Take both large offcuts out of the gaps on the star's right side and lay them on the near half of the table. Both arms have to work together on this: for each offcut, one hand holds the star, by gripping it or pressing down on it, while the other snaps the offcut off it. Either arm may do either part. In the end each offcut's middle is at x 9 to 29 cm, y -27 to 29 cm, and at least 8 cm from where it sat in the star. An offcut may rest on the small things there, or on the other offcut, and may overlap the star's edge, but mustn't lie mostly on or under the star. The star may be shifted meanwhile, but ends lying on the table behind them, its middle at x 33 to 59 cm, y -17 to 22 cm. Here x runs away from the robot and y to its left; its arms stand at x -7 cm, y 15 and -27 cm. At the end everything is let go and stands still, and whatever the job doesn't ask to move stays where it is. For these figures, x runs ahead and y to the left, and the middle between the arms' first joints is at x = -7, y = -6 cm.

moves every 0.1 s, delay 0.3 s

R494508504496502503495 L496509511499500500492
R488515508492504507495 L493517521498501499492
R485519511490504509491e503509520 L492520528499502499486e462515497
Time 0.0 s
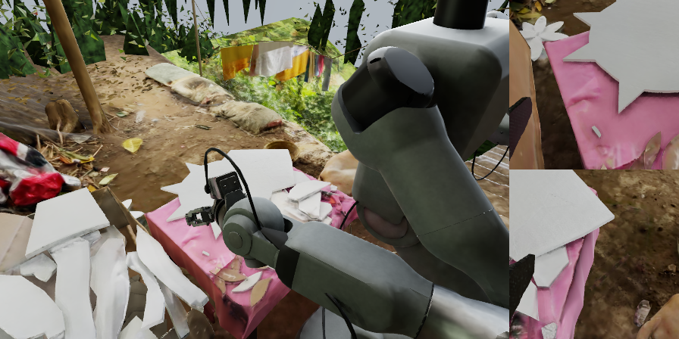C538 R588632496428556542551502586101e679599382 L467634385465559573589497545101e569591279

R486520511490505509494e507506522 L491520527499502499490e461513498
R487523509489504508491 L493522527498502498486
R486521509489504508494 L492522527498501499490
R487519511490505508492e499510519 L492521528498501499486
R486519511489505509494e503506519 L492521528498502499490e461513507
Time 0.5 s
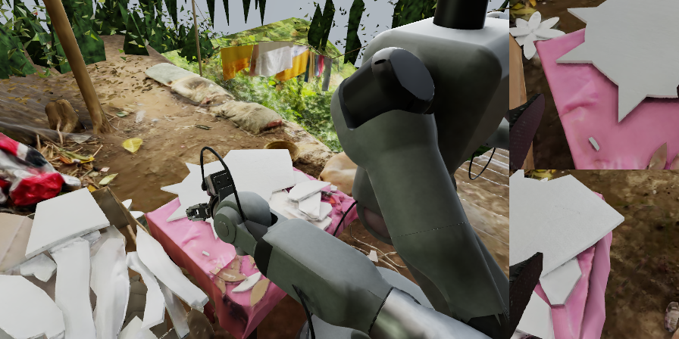C538 R582641501423552538556524580090e678603389 L462644397468563571590497544083e556597280

R487522509489504508492 L490520528498502499485e459510506
R487521510489505508494 L492522526498502499490
R487519510489505509492e497508516 L492522527498501499486
R486519510490505509494e502504519 L491522527498501499490
R488521509490504507492 L490521528498502499485e464509515
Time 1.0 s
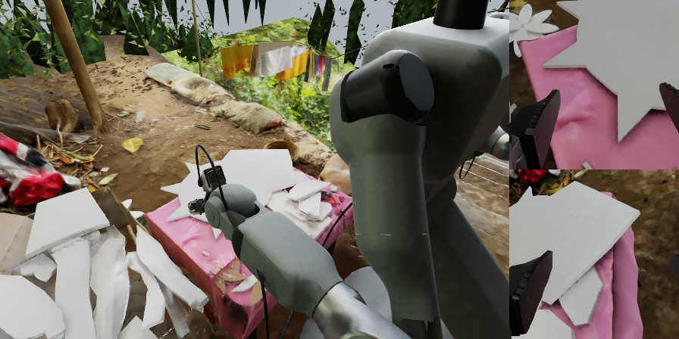C538 R575651506419547535557547568078e675610396 L458654411470565570591497541063e539606285

R487520509489505508495 L490522526497501499490e462506514
R487519511490505509492e495508516 L490522526497502500486
R487519510490505509495e500504519 L492522527498502499490
R488522509489504507492 L490522526498501499486
R486520509489504508494 L491522526498501499490e473507522
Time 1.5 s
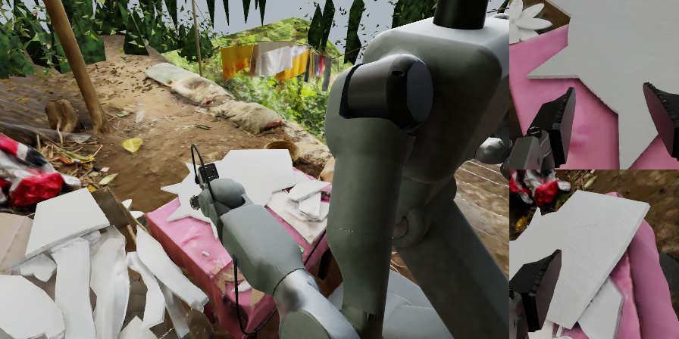C538 R568659511415539534552568552068e671615403 L453665424473569568592497540043e524612294

R487519510489505509492e493507517 L491522527498501499486e470504522
R487520509489505509494e498504519 L489521526497501500490
R488522509490504507492 L490521527497501499486
R486521510490505508495 L491522527498501499490
R486519510489505509492e490507517 L490522526498501499488e477503527
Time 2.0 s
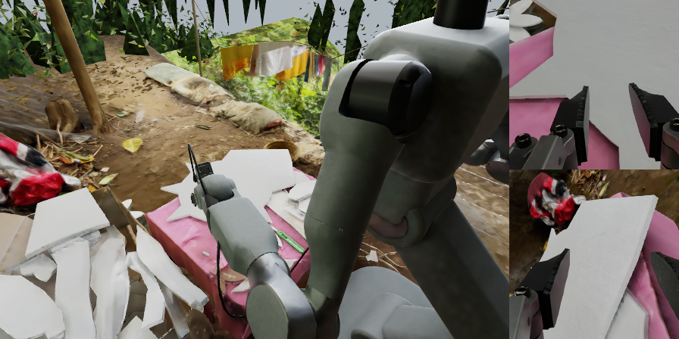C538 R562669516412533534544584533056e668619411 L449676438475571565593498538023e513616306

R486520509489505509494e494505521 L491522526498501499492e476500526
R487523510490504507491 L489522523498502500489
R486521508490504507494 L492522520498501499493
R491513506494503505500 L495515512
R492511506494502505494e498501516 L497513509
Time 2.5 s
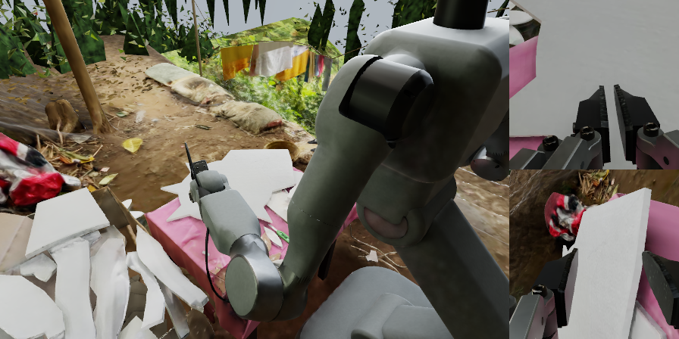C538 R555679520411526537532594513045e663622419 L444687451478574564593497536001e504619319

R491512507493503505495e499500519 L497515507e491497508
R491514506494502504500 L499515507e489496507
R494510502496501502500 L497509503
R496507503497501502495 L497505501
R495506503497502503495e500499511 L498503500
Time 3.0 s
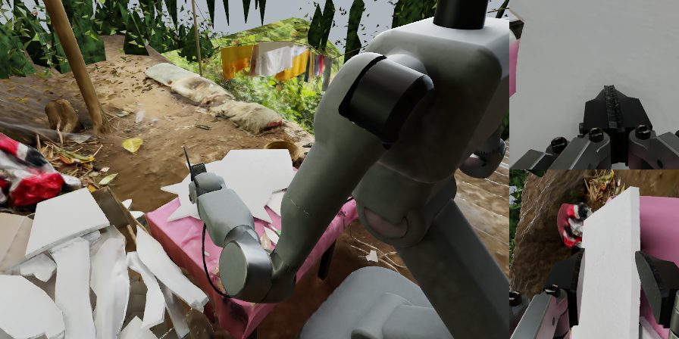C538 R550685524410521538523597500037e658624424 L443694456479575563593496536000e501620325

R495507503497502503500e501498513 L499503500
R496507501498500501500 L500502501e492495499
R496506503498501502500 L500503500e491494498
R496504503497501502500 L500504499
R495505502497501502500e499499509 L500505499
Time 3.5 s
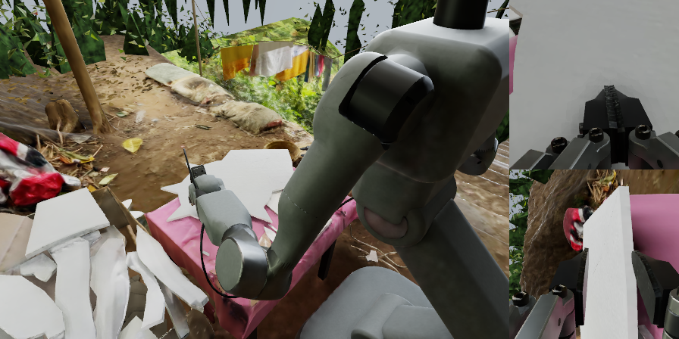C538 R548689525410520539519598494033e657625428 L442696456478575563593496536000e499619326

R496503502e502497511 L500505498
R498503500 L501505498
L501504498e495497499
L501504498e495496499
L501504498
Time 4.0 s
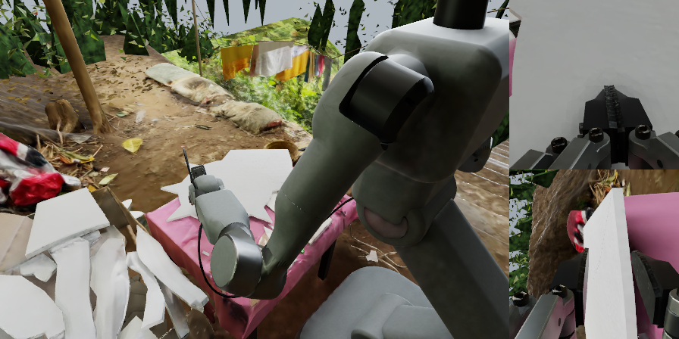C538 R547690525410519540517598491033e656625431 L442696456478574563593497536000e497618326

L501504498
L501504498
L501504498
L501504498
L501504498
L501504498
L501504498
L501504498
L501504498
R491510499501496504500 L501503498
R483520498502492508500 L501503498
R478524501501494504500 L501503498
R476520504500497501500 L501503498
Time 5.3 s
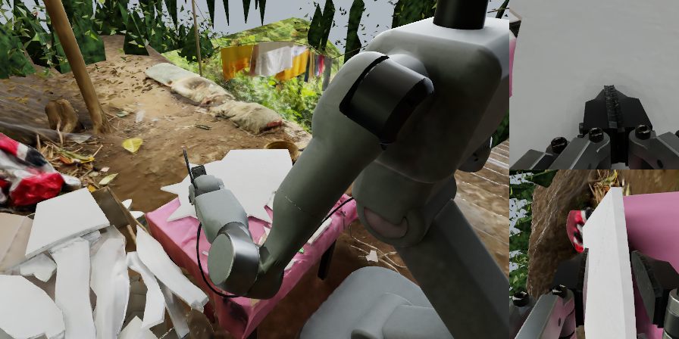C538 R545690526409515538513599493033e653625434 L442696456478574563593497536000e495617326

R475507505 L501503498e492494498
R479504506e484500515 L501503498e490493498
R484502504e491499511 L501503498
R488502502 L501503498
R495502501499500500467 L501503498
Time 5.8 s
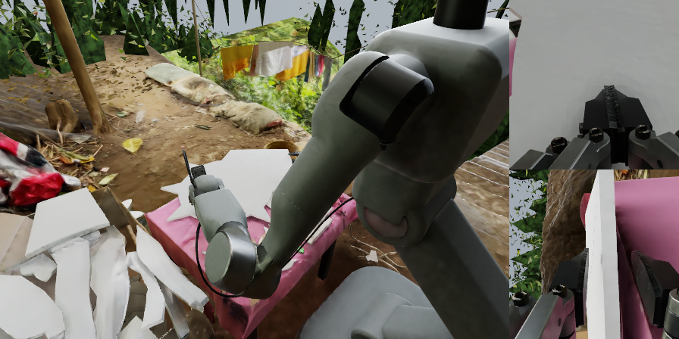C538 R534696528406509533508600495033e640627443 L442696457478574563593497536000e494616326

R497501499499500500467 L501503498
R499500498500500500479 L501503498e492494498
R499499498500499500491 L501503498e491493498
R500495498500499500491e509497502 L501503498
R500491498500499499491e513496501 L501503498
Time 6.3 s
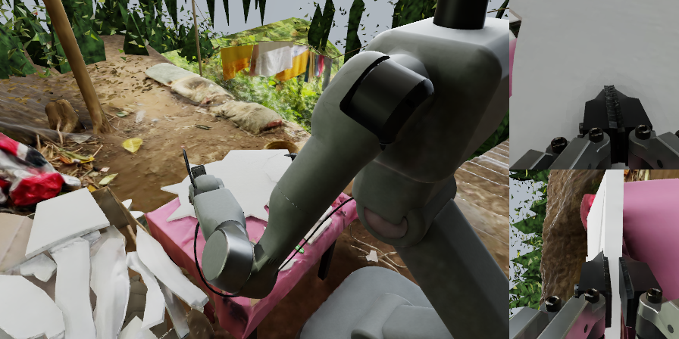C538 R531696529406510533508600495010e639627446 L442696457478574563593496536000e492615326

R500484497 L501503498
R501480498 L501502498
R501482498 L501502498e493494499
R501484499 L501502498e492493499
R501487499 L501502498
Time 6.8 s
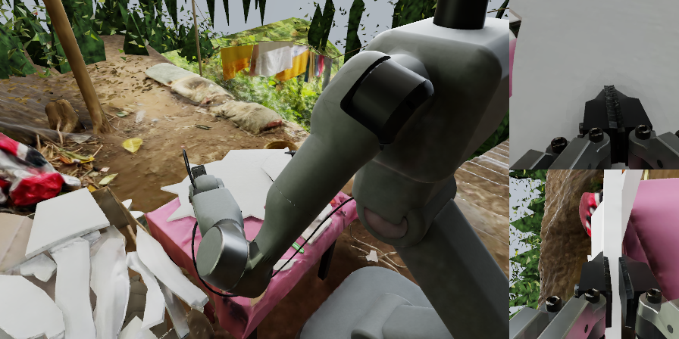C538 R531691529406511532510599495009e643626446 L442696457478574563593497536000e490613325

R501488499 L501502498
R501491498e511494504 L501502498
R501493498e511494505 L501502498
R500495496 L501502498e494495499
R499494496 L500502498e493494500
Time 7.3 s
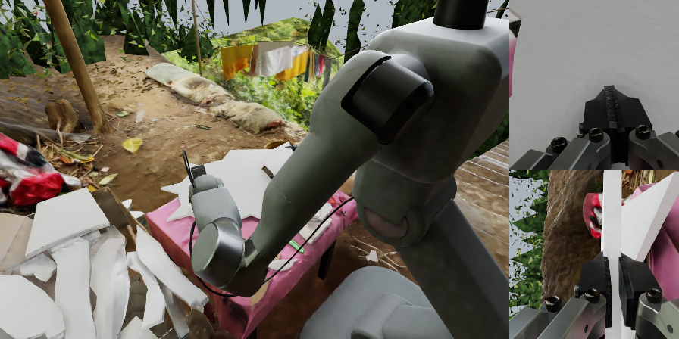C538 R532684530406510533509599495009e648624444 L442696457478574563593497536000e488612325

R501494498 L500502499
R501495500 L500502499
R501497500 L500502499
Re503498503 L500502499
L500502499
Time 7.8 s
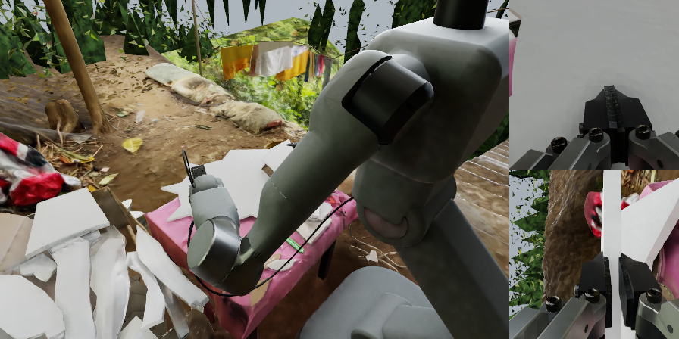C538 R532682529406510532509599495009e651623446 L442696456478574563593497536000e487610325

R500501498 L500502499
L500502499
L500502499
L500502499
L500502499
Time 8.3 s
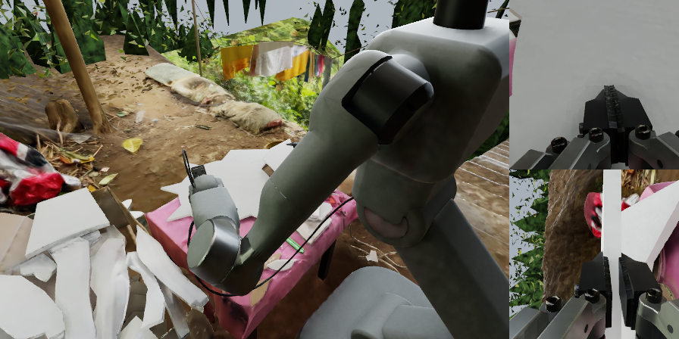C538 R532682529406510532509599495010e653622445 L442696456478574563593497536000e487610325

L500502499
L500502499
L500502499
L500502499
L500502499
R497497487 L500502499
R496495474 L500502499
R496494465 L500502499
R496494465 L500502499
R495493465 L500502499
R495493465 L500502499
R495495464 L500502499
R495496464499499500491 L500502499
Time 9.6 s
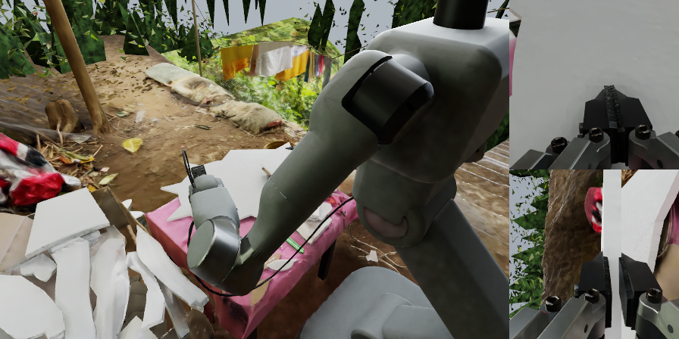C538 R530679514406510532509599495010e658622438 L442696456478574563593497536000e487610325

R495498463499498499491 L500502499
R496498464499498498491 L500502499
R496498463e507499478 L500502499
R495498463499498498491e506499478 L500502499
R496500465499498498491 L500502499
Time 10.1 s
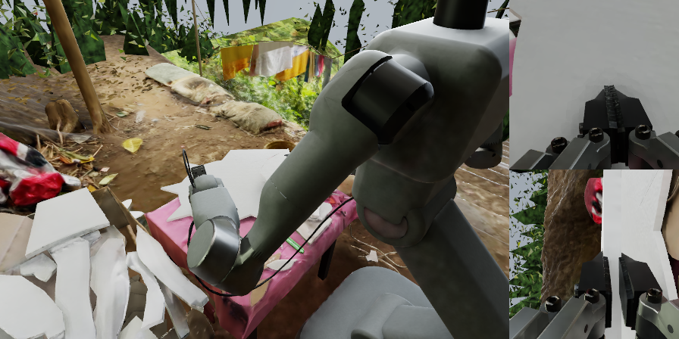C538 R528677497406512531511599495010e663621429 L442696456478574563593497536000e487610325

R496499467499497498491 L500502499
R495502464498497497491 L500502499
R496501465499497497491 L500502499
R495501463499497497491 L500502499
R496502464499497497491 L500502499
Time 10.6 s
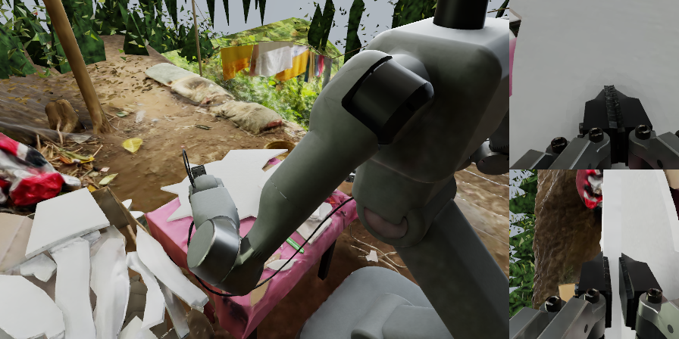C538 R525677480405517526516599494010e666620421 L442696456478574563593497536000e487610325

R495501463499497498491 L500502499
R496501465499497497491e502498482 L500502499
R496501464498497497491e502498481 L500502499
R496500465498497498491 L500502499
R496502465499497497491 L500502499
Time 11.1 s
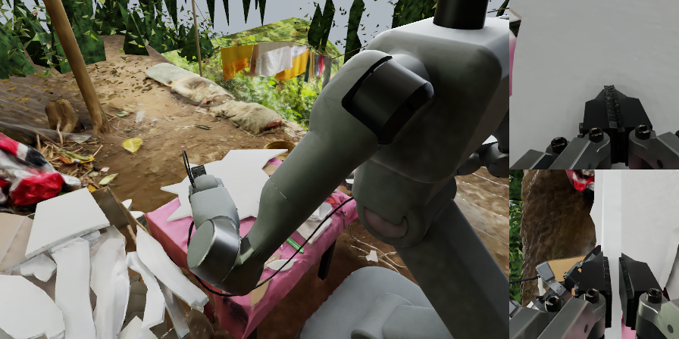C538 R523678462405522521522598495010e669618416 L442696456478574563593497536000e487610325

R496502464499497497491 L500502499
R495504465499497498491 L500502499
R496508466499498498491 L500502499
R497513471499499498491 L500502499
R499517476 L500502499
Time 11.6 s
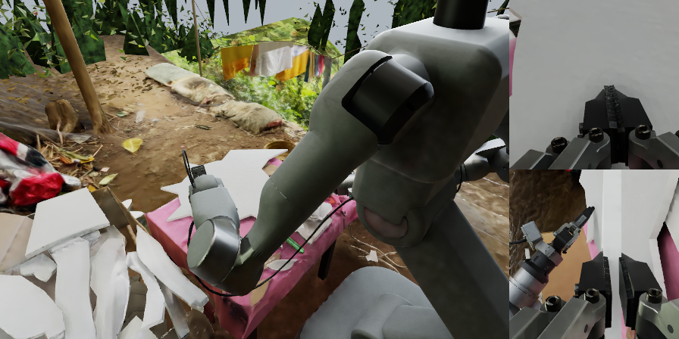C538 R521678445405526515526596495010e669618409 L442696456478574563593497536000e487610325

R500516482499499498491 L500502499
R501511489 L500502499
R500509493 L500502499
R500510493 L500502499
R500510493 L500502499
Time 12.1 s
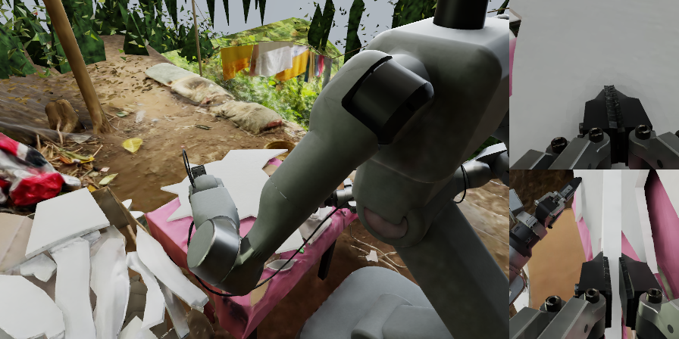C538 R519684434405529513528596494010e668618406 L442696456478574563593497536000e487610325

R500509495 L500502499
R499507496 L500502499
R499507496e499502507 L500502499
R500506496e499502509 L500502499
R500507495 L500502499
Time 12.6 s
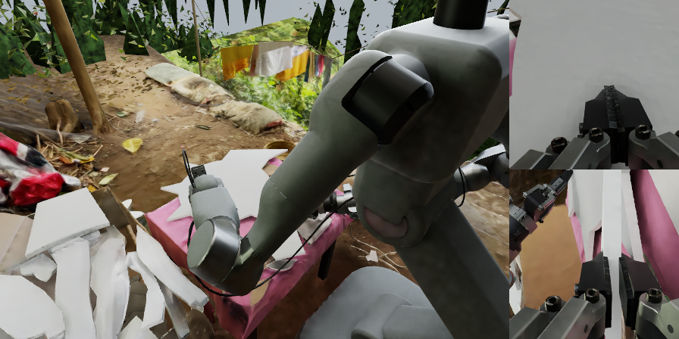C538 R519688431405529513529596494010e666619405 L442696456478574563593497536000e487610325

R500505497 L500502499
R501503499500500500527 L500502499
R501501500500501500527 L500502499
R501502500500501500522 L500502499
R501501499500500500507e501500505 L500502499
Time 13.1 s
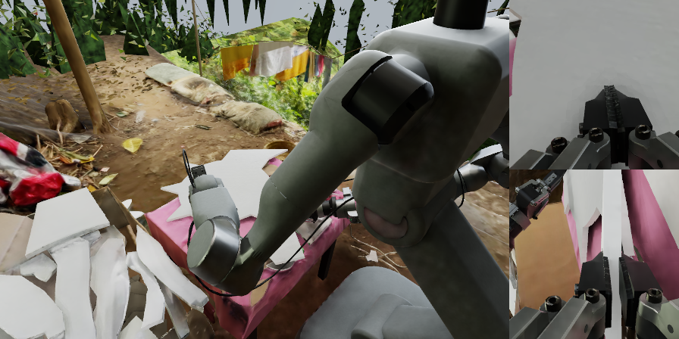C538 R519690430405529513528596494013e666620407 L442696456478574563593497536000e487610325

R502502499e502500506 L500502499
L500502499
L500502499
L500502499
L500502499
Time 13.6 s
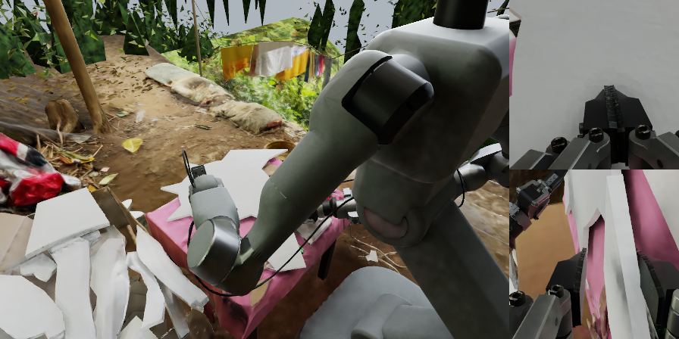C538 R519690430405529513528596494035e666619408 L442696456478574563593497536000e487610325

L500502499
L500502499
L500502499
L500502499
L500502499
L500502499
R502501500499500492500 L500502499
R504502499497500484500 L500502499
R507493498497500484500 L500502499
R512492498498500484500 L500502499
R521492497499500491500 L500502499
R525489497 L500502499
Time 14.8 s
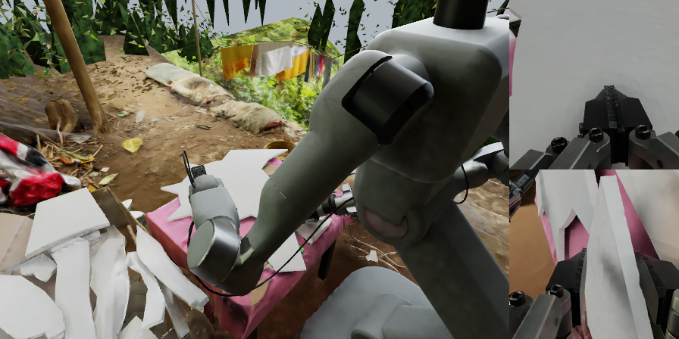C538 R522692429413547512547588491035e669618408 L442696456478574563593497536000e487610325

R530489501 L500502499
R526481506 L500502499
R515477518 L500502499
R508479525 L500502499
R503480532 L500502499
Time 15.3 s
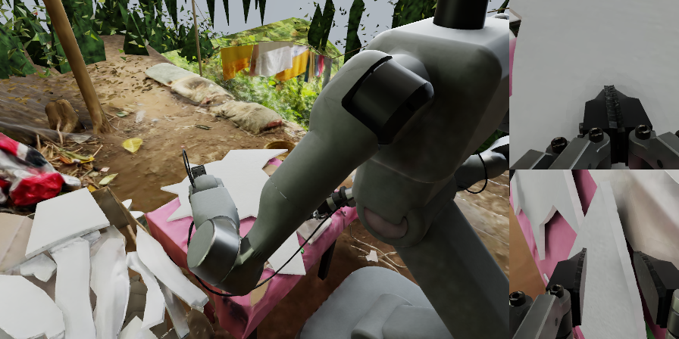C538 R534687430417555512554584491035e677611409 L442696456478574563593497536000e487610325

R500482533 L500502499
R499485535e500501508 L500502499
R500487535e499501508 L500502499
R503491537 L500502499
R504493537 L500502499
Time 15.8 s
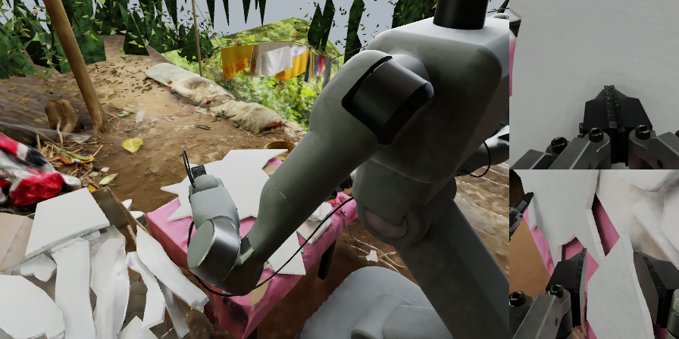C538 R537679444417555511554584490035e681608416 L442696456478574563593497536000e487610325

R505497537 L500502499
R506500536 L500502499
R507501537 L500502499
R507501537 L500502499
R508502537 L500502499
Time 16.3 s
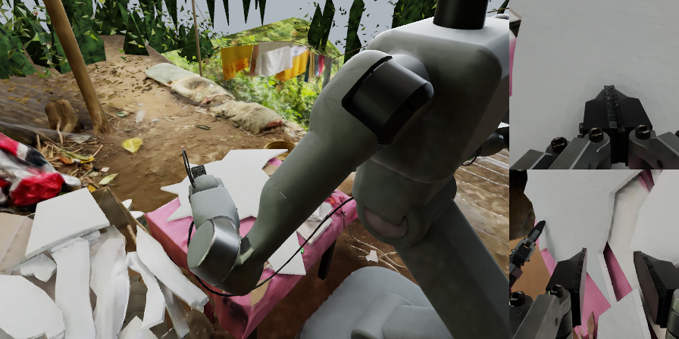C538 R539677461417554511553584490035e681608423 L442696456478574563593497536000e487610325

R508502536e496502510 L500502499
R508502536e495503509 L500502499
R507502537 L500502499
R507502537 L500502499
R507503537 L500502499
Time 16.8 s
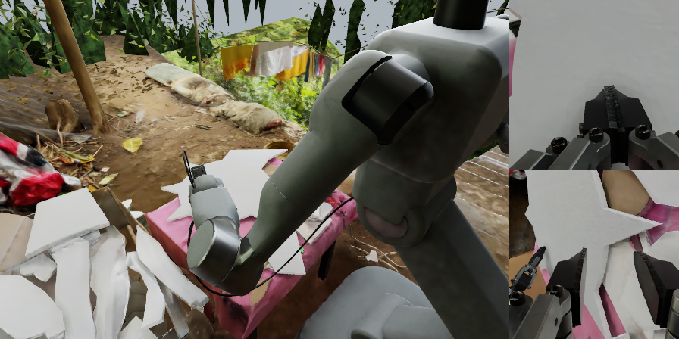C538 R542678479417554511553584490035e680608430 L442696456478574563593497536000e487610325

R507503537501501501500 L500502499
R506504537501501502500 L500502499
R505506536501502503500 L500502499
R503506537502503503500 L500502499
R501508536502504504500e491502516 L500502499
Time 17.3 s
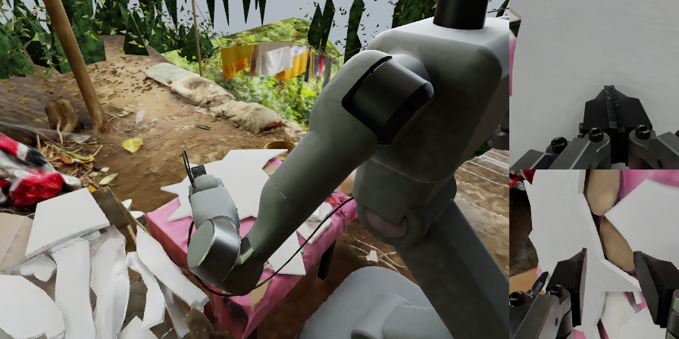C538 R545679496416553512552585490035e677609437 L442696456478574563593497536000e487610325

R499508535501504506500e489503516 L500502499
R498513533502505507500 L500502499
R495515532502507509500 L500502499
R492517526502508510500 L500502499
R492515523502508509500 L500502499
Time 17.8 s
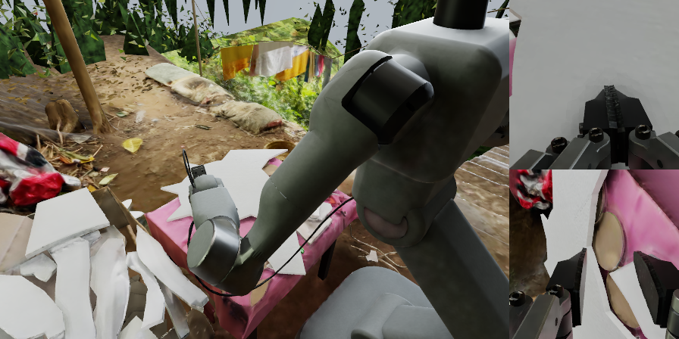C538 R544682515412543520542590491035e671612443 L442696456478574563593497536000e487610325

R493513517501506507500e481511503 L500502499
R496508510501503504500e490504505 L500502499
R497507508501503503500 L500502499
R495506507501503504500 L500502499
R495507506501503504500 L500502499
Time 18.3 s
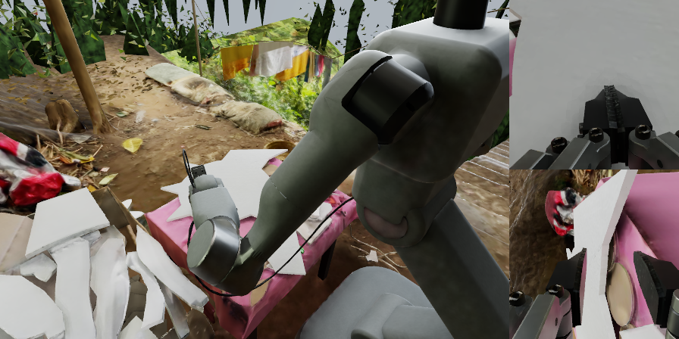C538 R541688525410529531527596490035e661619443 L442696456478574563593497536000e487610325

R497506507501502503500 L500502499
R497505505500502503500 L500502499
R497504505500502503500 L500502499
R496504504500502502500 L500502499
R497504505501502502500 L500502499
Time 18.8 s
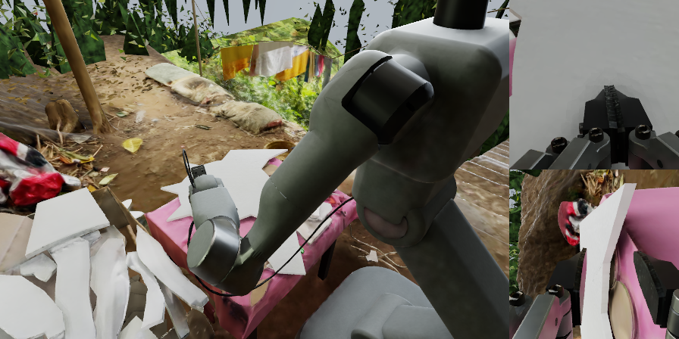C538 R539690529410522536520598491036e656621443 L442696456478574563593497536000e487610325

R497502503 L500502499
R498503500 L500502499
L500502499
R499499499 L500502499
R499500499 L500502499
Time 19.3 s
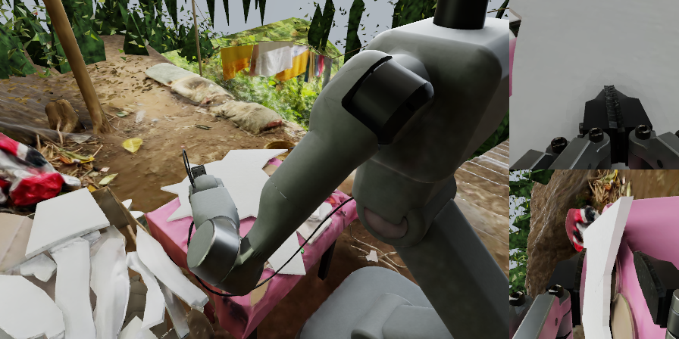C538 R538691531410519539517598491036e650624444 L442696456478574563593497536000e487610325

L500502499
L500502499
L500502499
L500502499
L500502499
L500502499
L500502499
L500502499
L500502499
R492508503501500504500 L500502499
R483516507503500508500 L500502499
R479520509502499505500 L500502499
R479517512500498501500 L500502499
R479507514 L500502499
R478504512 L500502499
R483502507 L500502499
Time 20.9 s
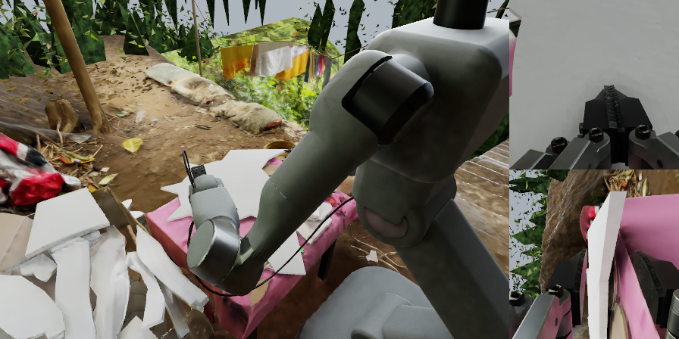C538 R531696533408510538509599494036e639626448 L442696456478574563593497536000e487610325

R487501506 L500502499
R494501503500500500464 L500502499
R498500501500500500464 L500502499
R501500500500500500476 L500502499
R501499500500500500491 L500502499
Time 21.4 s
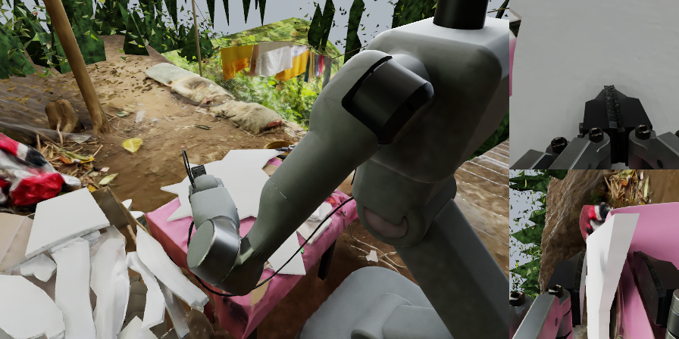C538 R521697537408510537508599494024e629626453 L442696456478574563593497536000e487610325

R501495500500500500492 L500502499
R501491500500500499492 L500502499
R501482500500500501492 L500502499
R502475500501500504492 L500502499
R503467502502501505493 L500502499
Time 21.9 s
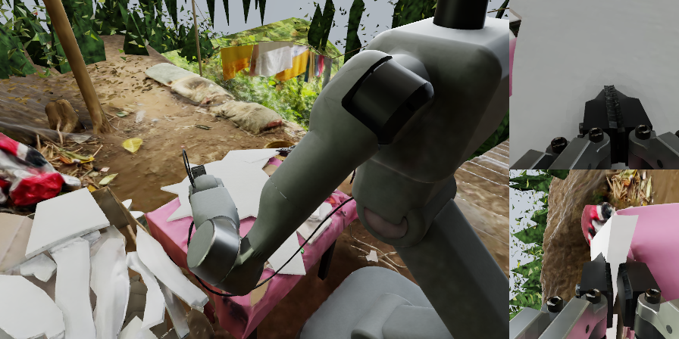C538 R521695537408510537509599494008e630626453 L442696456478574563593497536000e487610325

R503462503502501505492 L500502499
R501474502502500503492 L500502499
R501490501 L500502499
L500502499
R502501500 L500502499
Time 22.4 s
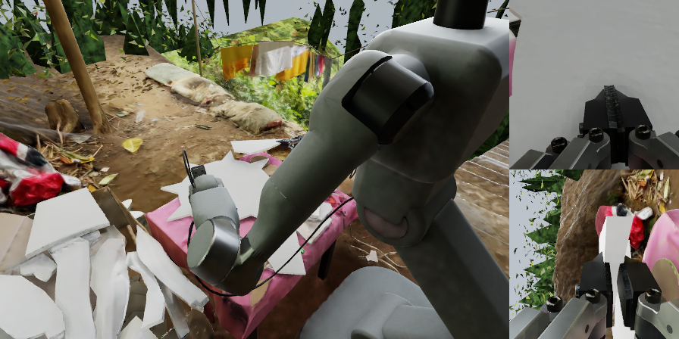C538 R521681538407503537502600497009e637626450 L442696456478574563593497536000e487610325

R502501501 L500502499
R502501501 L500502499
R502500501 L500502499
R502500501 L500502499
R502500501 L500502499
R502500501 L500502499
R502500501 L500502499
L500502499
L500502499
L500502499
R508498489 L501490497502500501514
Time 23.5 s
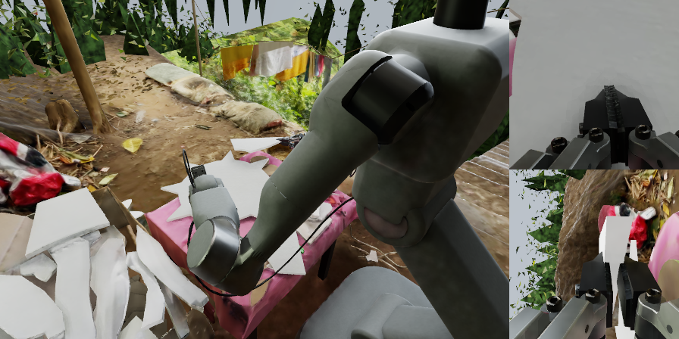C538 R522681538407503537502600497009e640625449 L442696456478574563593497536000e487610324

R516496478 L502479496504500502506
R520496471 L500470494507500503511
R519494470 L498464495509500503507
R519493470 L497467489509500503523
R519494469 L497467488509500504519
R519495470 L497469486509500503529
R520495470 L498469486509500503520
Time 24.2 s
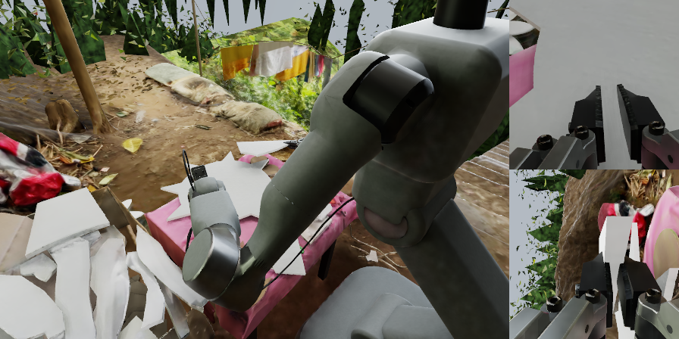C538 R531678525407504538503600497009e652624441 L442685450475568569593497536017e487605314

R520495470e521493474 L497472487508500503526
R520497470e520493474 L498474489508500503517
R520497470 L498482496505500502510
R520499470 L500490501
R520499470 L499492505
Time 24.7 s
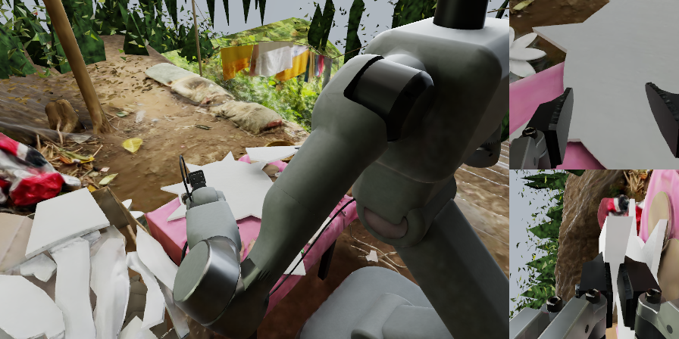C538 R542677511407503538503600497009e664620430 L441673442472557577593498535057e488598303

R520500470 L498493504
R520500470 L497493504
R520501470e515488476 L497493504
R520501470e514488475 L497493504
R520500470 L497493504
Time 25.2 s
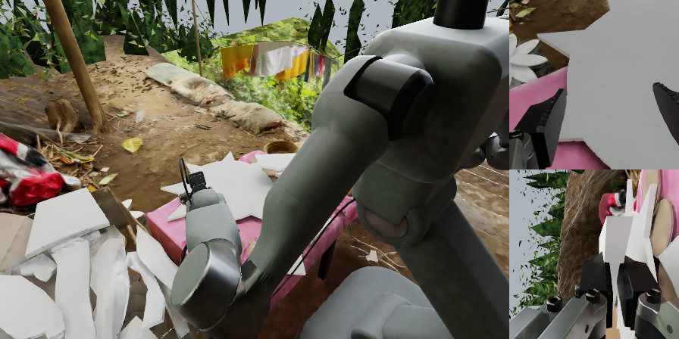C538 R552676496407503538502600497009e674615420 L442672441472556578594498535059e488596301

R520500470499500499492 L497493504
R520501470 L499495503
R520500470 L500496503
R521501470 L500497502
R521502470e508487479 L500497502
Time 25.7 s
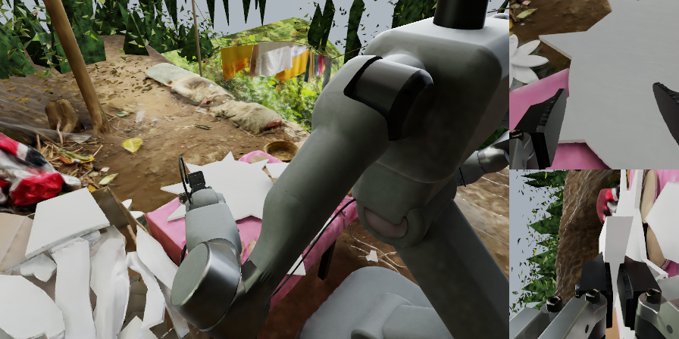C538 R563676481407504538503600496009e681608410 L441672441472556578593498535059e488596301

R520503470e506487478 L500497502
R518507474 L500498501
R515510479
R512511482
R507507489
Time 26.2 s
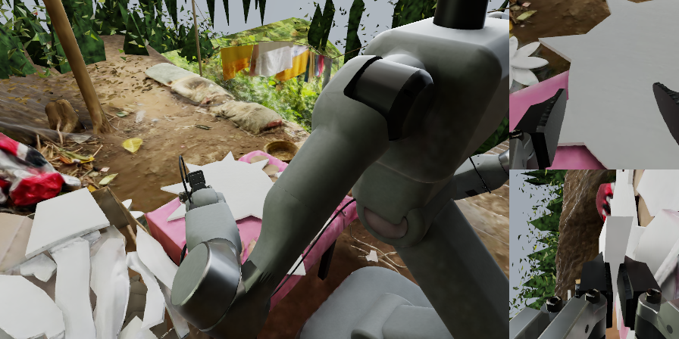C538 R573677467407504537503600497009e685602403 L441671442472555578594498535059e488596301

R504509493
R503510494
R502511494
R501509495
R501507496
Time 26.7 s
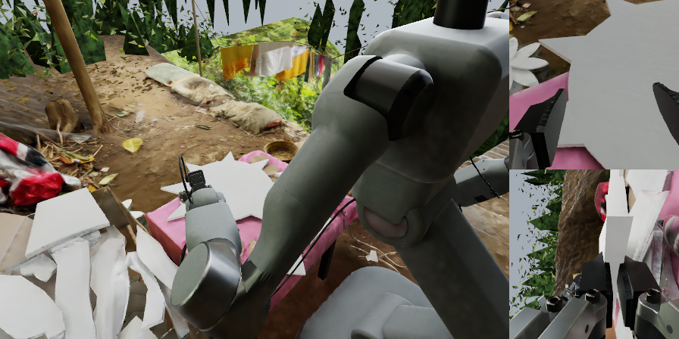C538 R577681462407504538503600496009e685601400 L441671442472555578594498535059e488596301

R501507496
R500506496
R500506496
R500505497
R500503498500500500528
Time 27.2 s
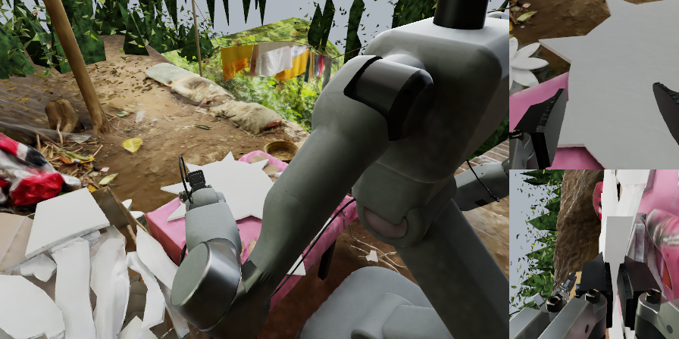C538 R578685461407505538504600496009e684603400 L441671442472555578594498535059e488596301

R499501499500500500528
R499500499500500500522
R499500499500500500507
R499500498
R499501498
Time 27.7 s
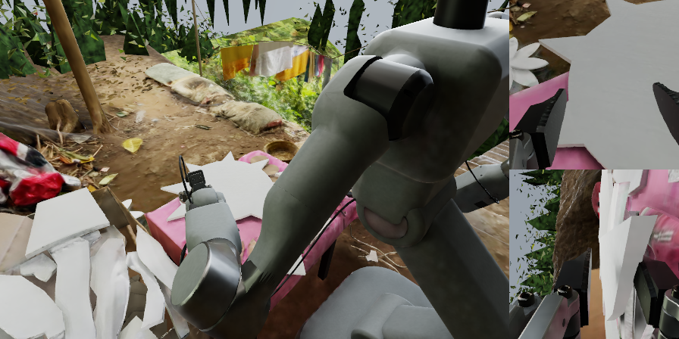C538 R579686460408505538504600496034e683603400 L441671442472555578594498535059e488596301

R499501498
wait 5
R502501499497500495500
R505501498495500489500
R515497495496500489500
R521496492497500492500
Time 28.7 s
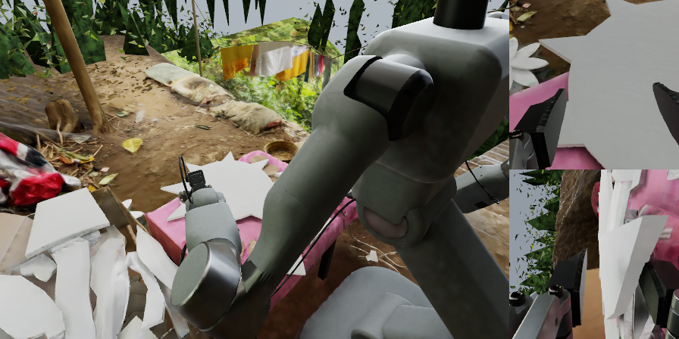C538 R579687459408509538507600494035e685601399 L441671442472555578594498535059e488596301

R528498489498500495500
R531497488
R521499493
R518492495500500499508
R520480494500500500508
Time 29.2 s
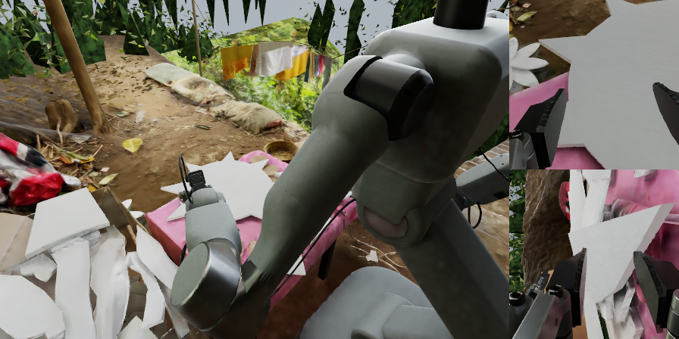C538 R589686455410522537519598490035e692590397 L441671442472555578594498535059e488596301

R518473494500500500522e511471490
R511468496500500500518e510471489
R503478499500500500512
R500492500
hold
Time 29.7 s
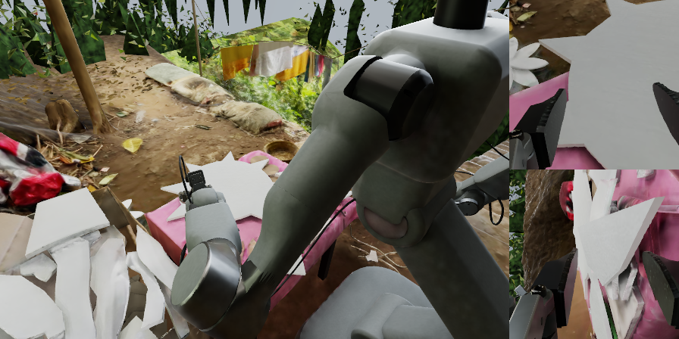C538 R597677452410522537520597490057e696581395 L441671442472555578594498535059e488596301

hold
hold
hold
hold
hold
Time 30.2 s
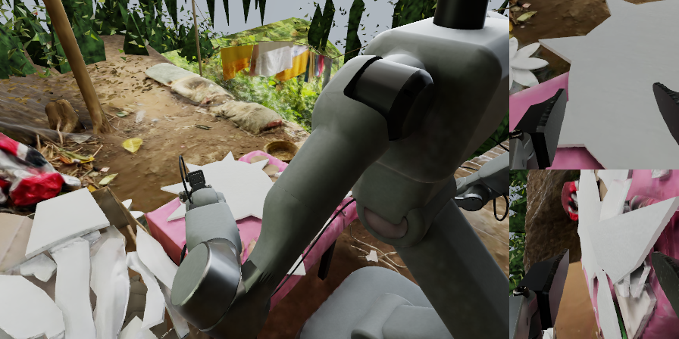C538 R597675452410522537520597490060e697577394 L441671442472555578594498535059e488596301

hold
hold
hold
hold
hold
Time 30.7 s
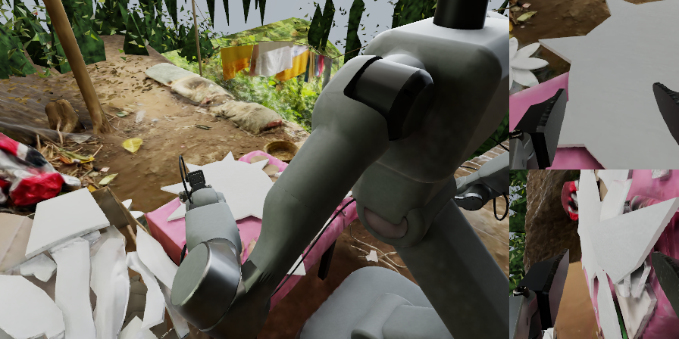C538 R597675452410522537520597490060e697577394 L441671442472555578594498535059e488596301

hold
hold
hold
hold
hold
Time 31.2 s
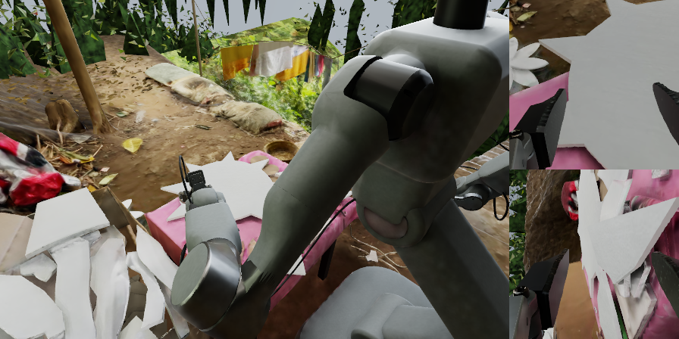C538 R597675452410522537520597490060e697577394 L441671442472555578594498535059e488596301

done
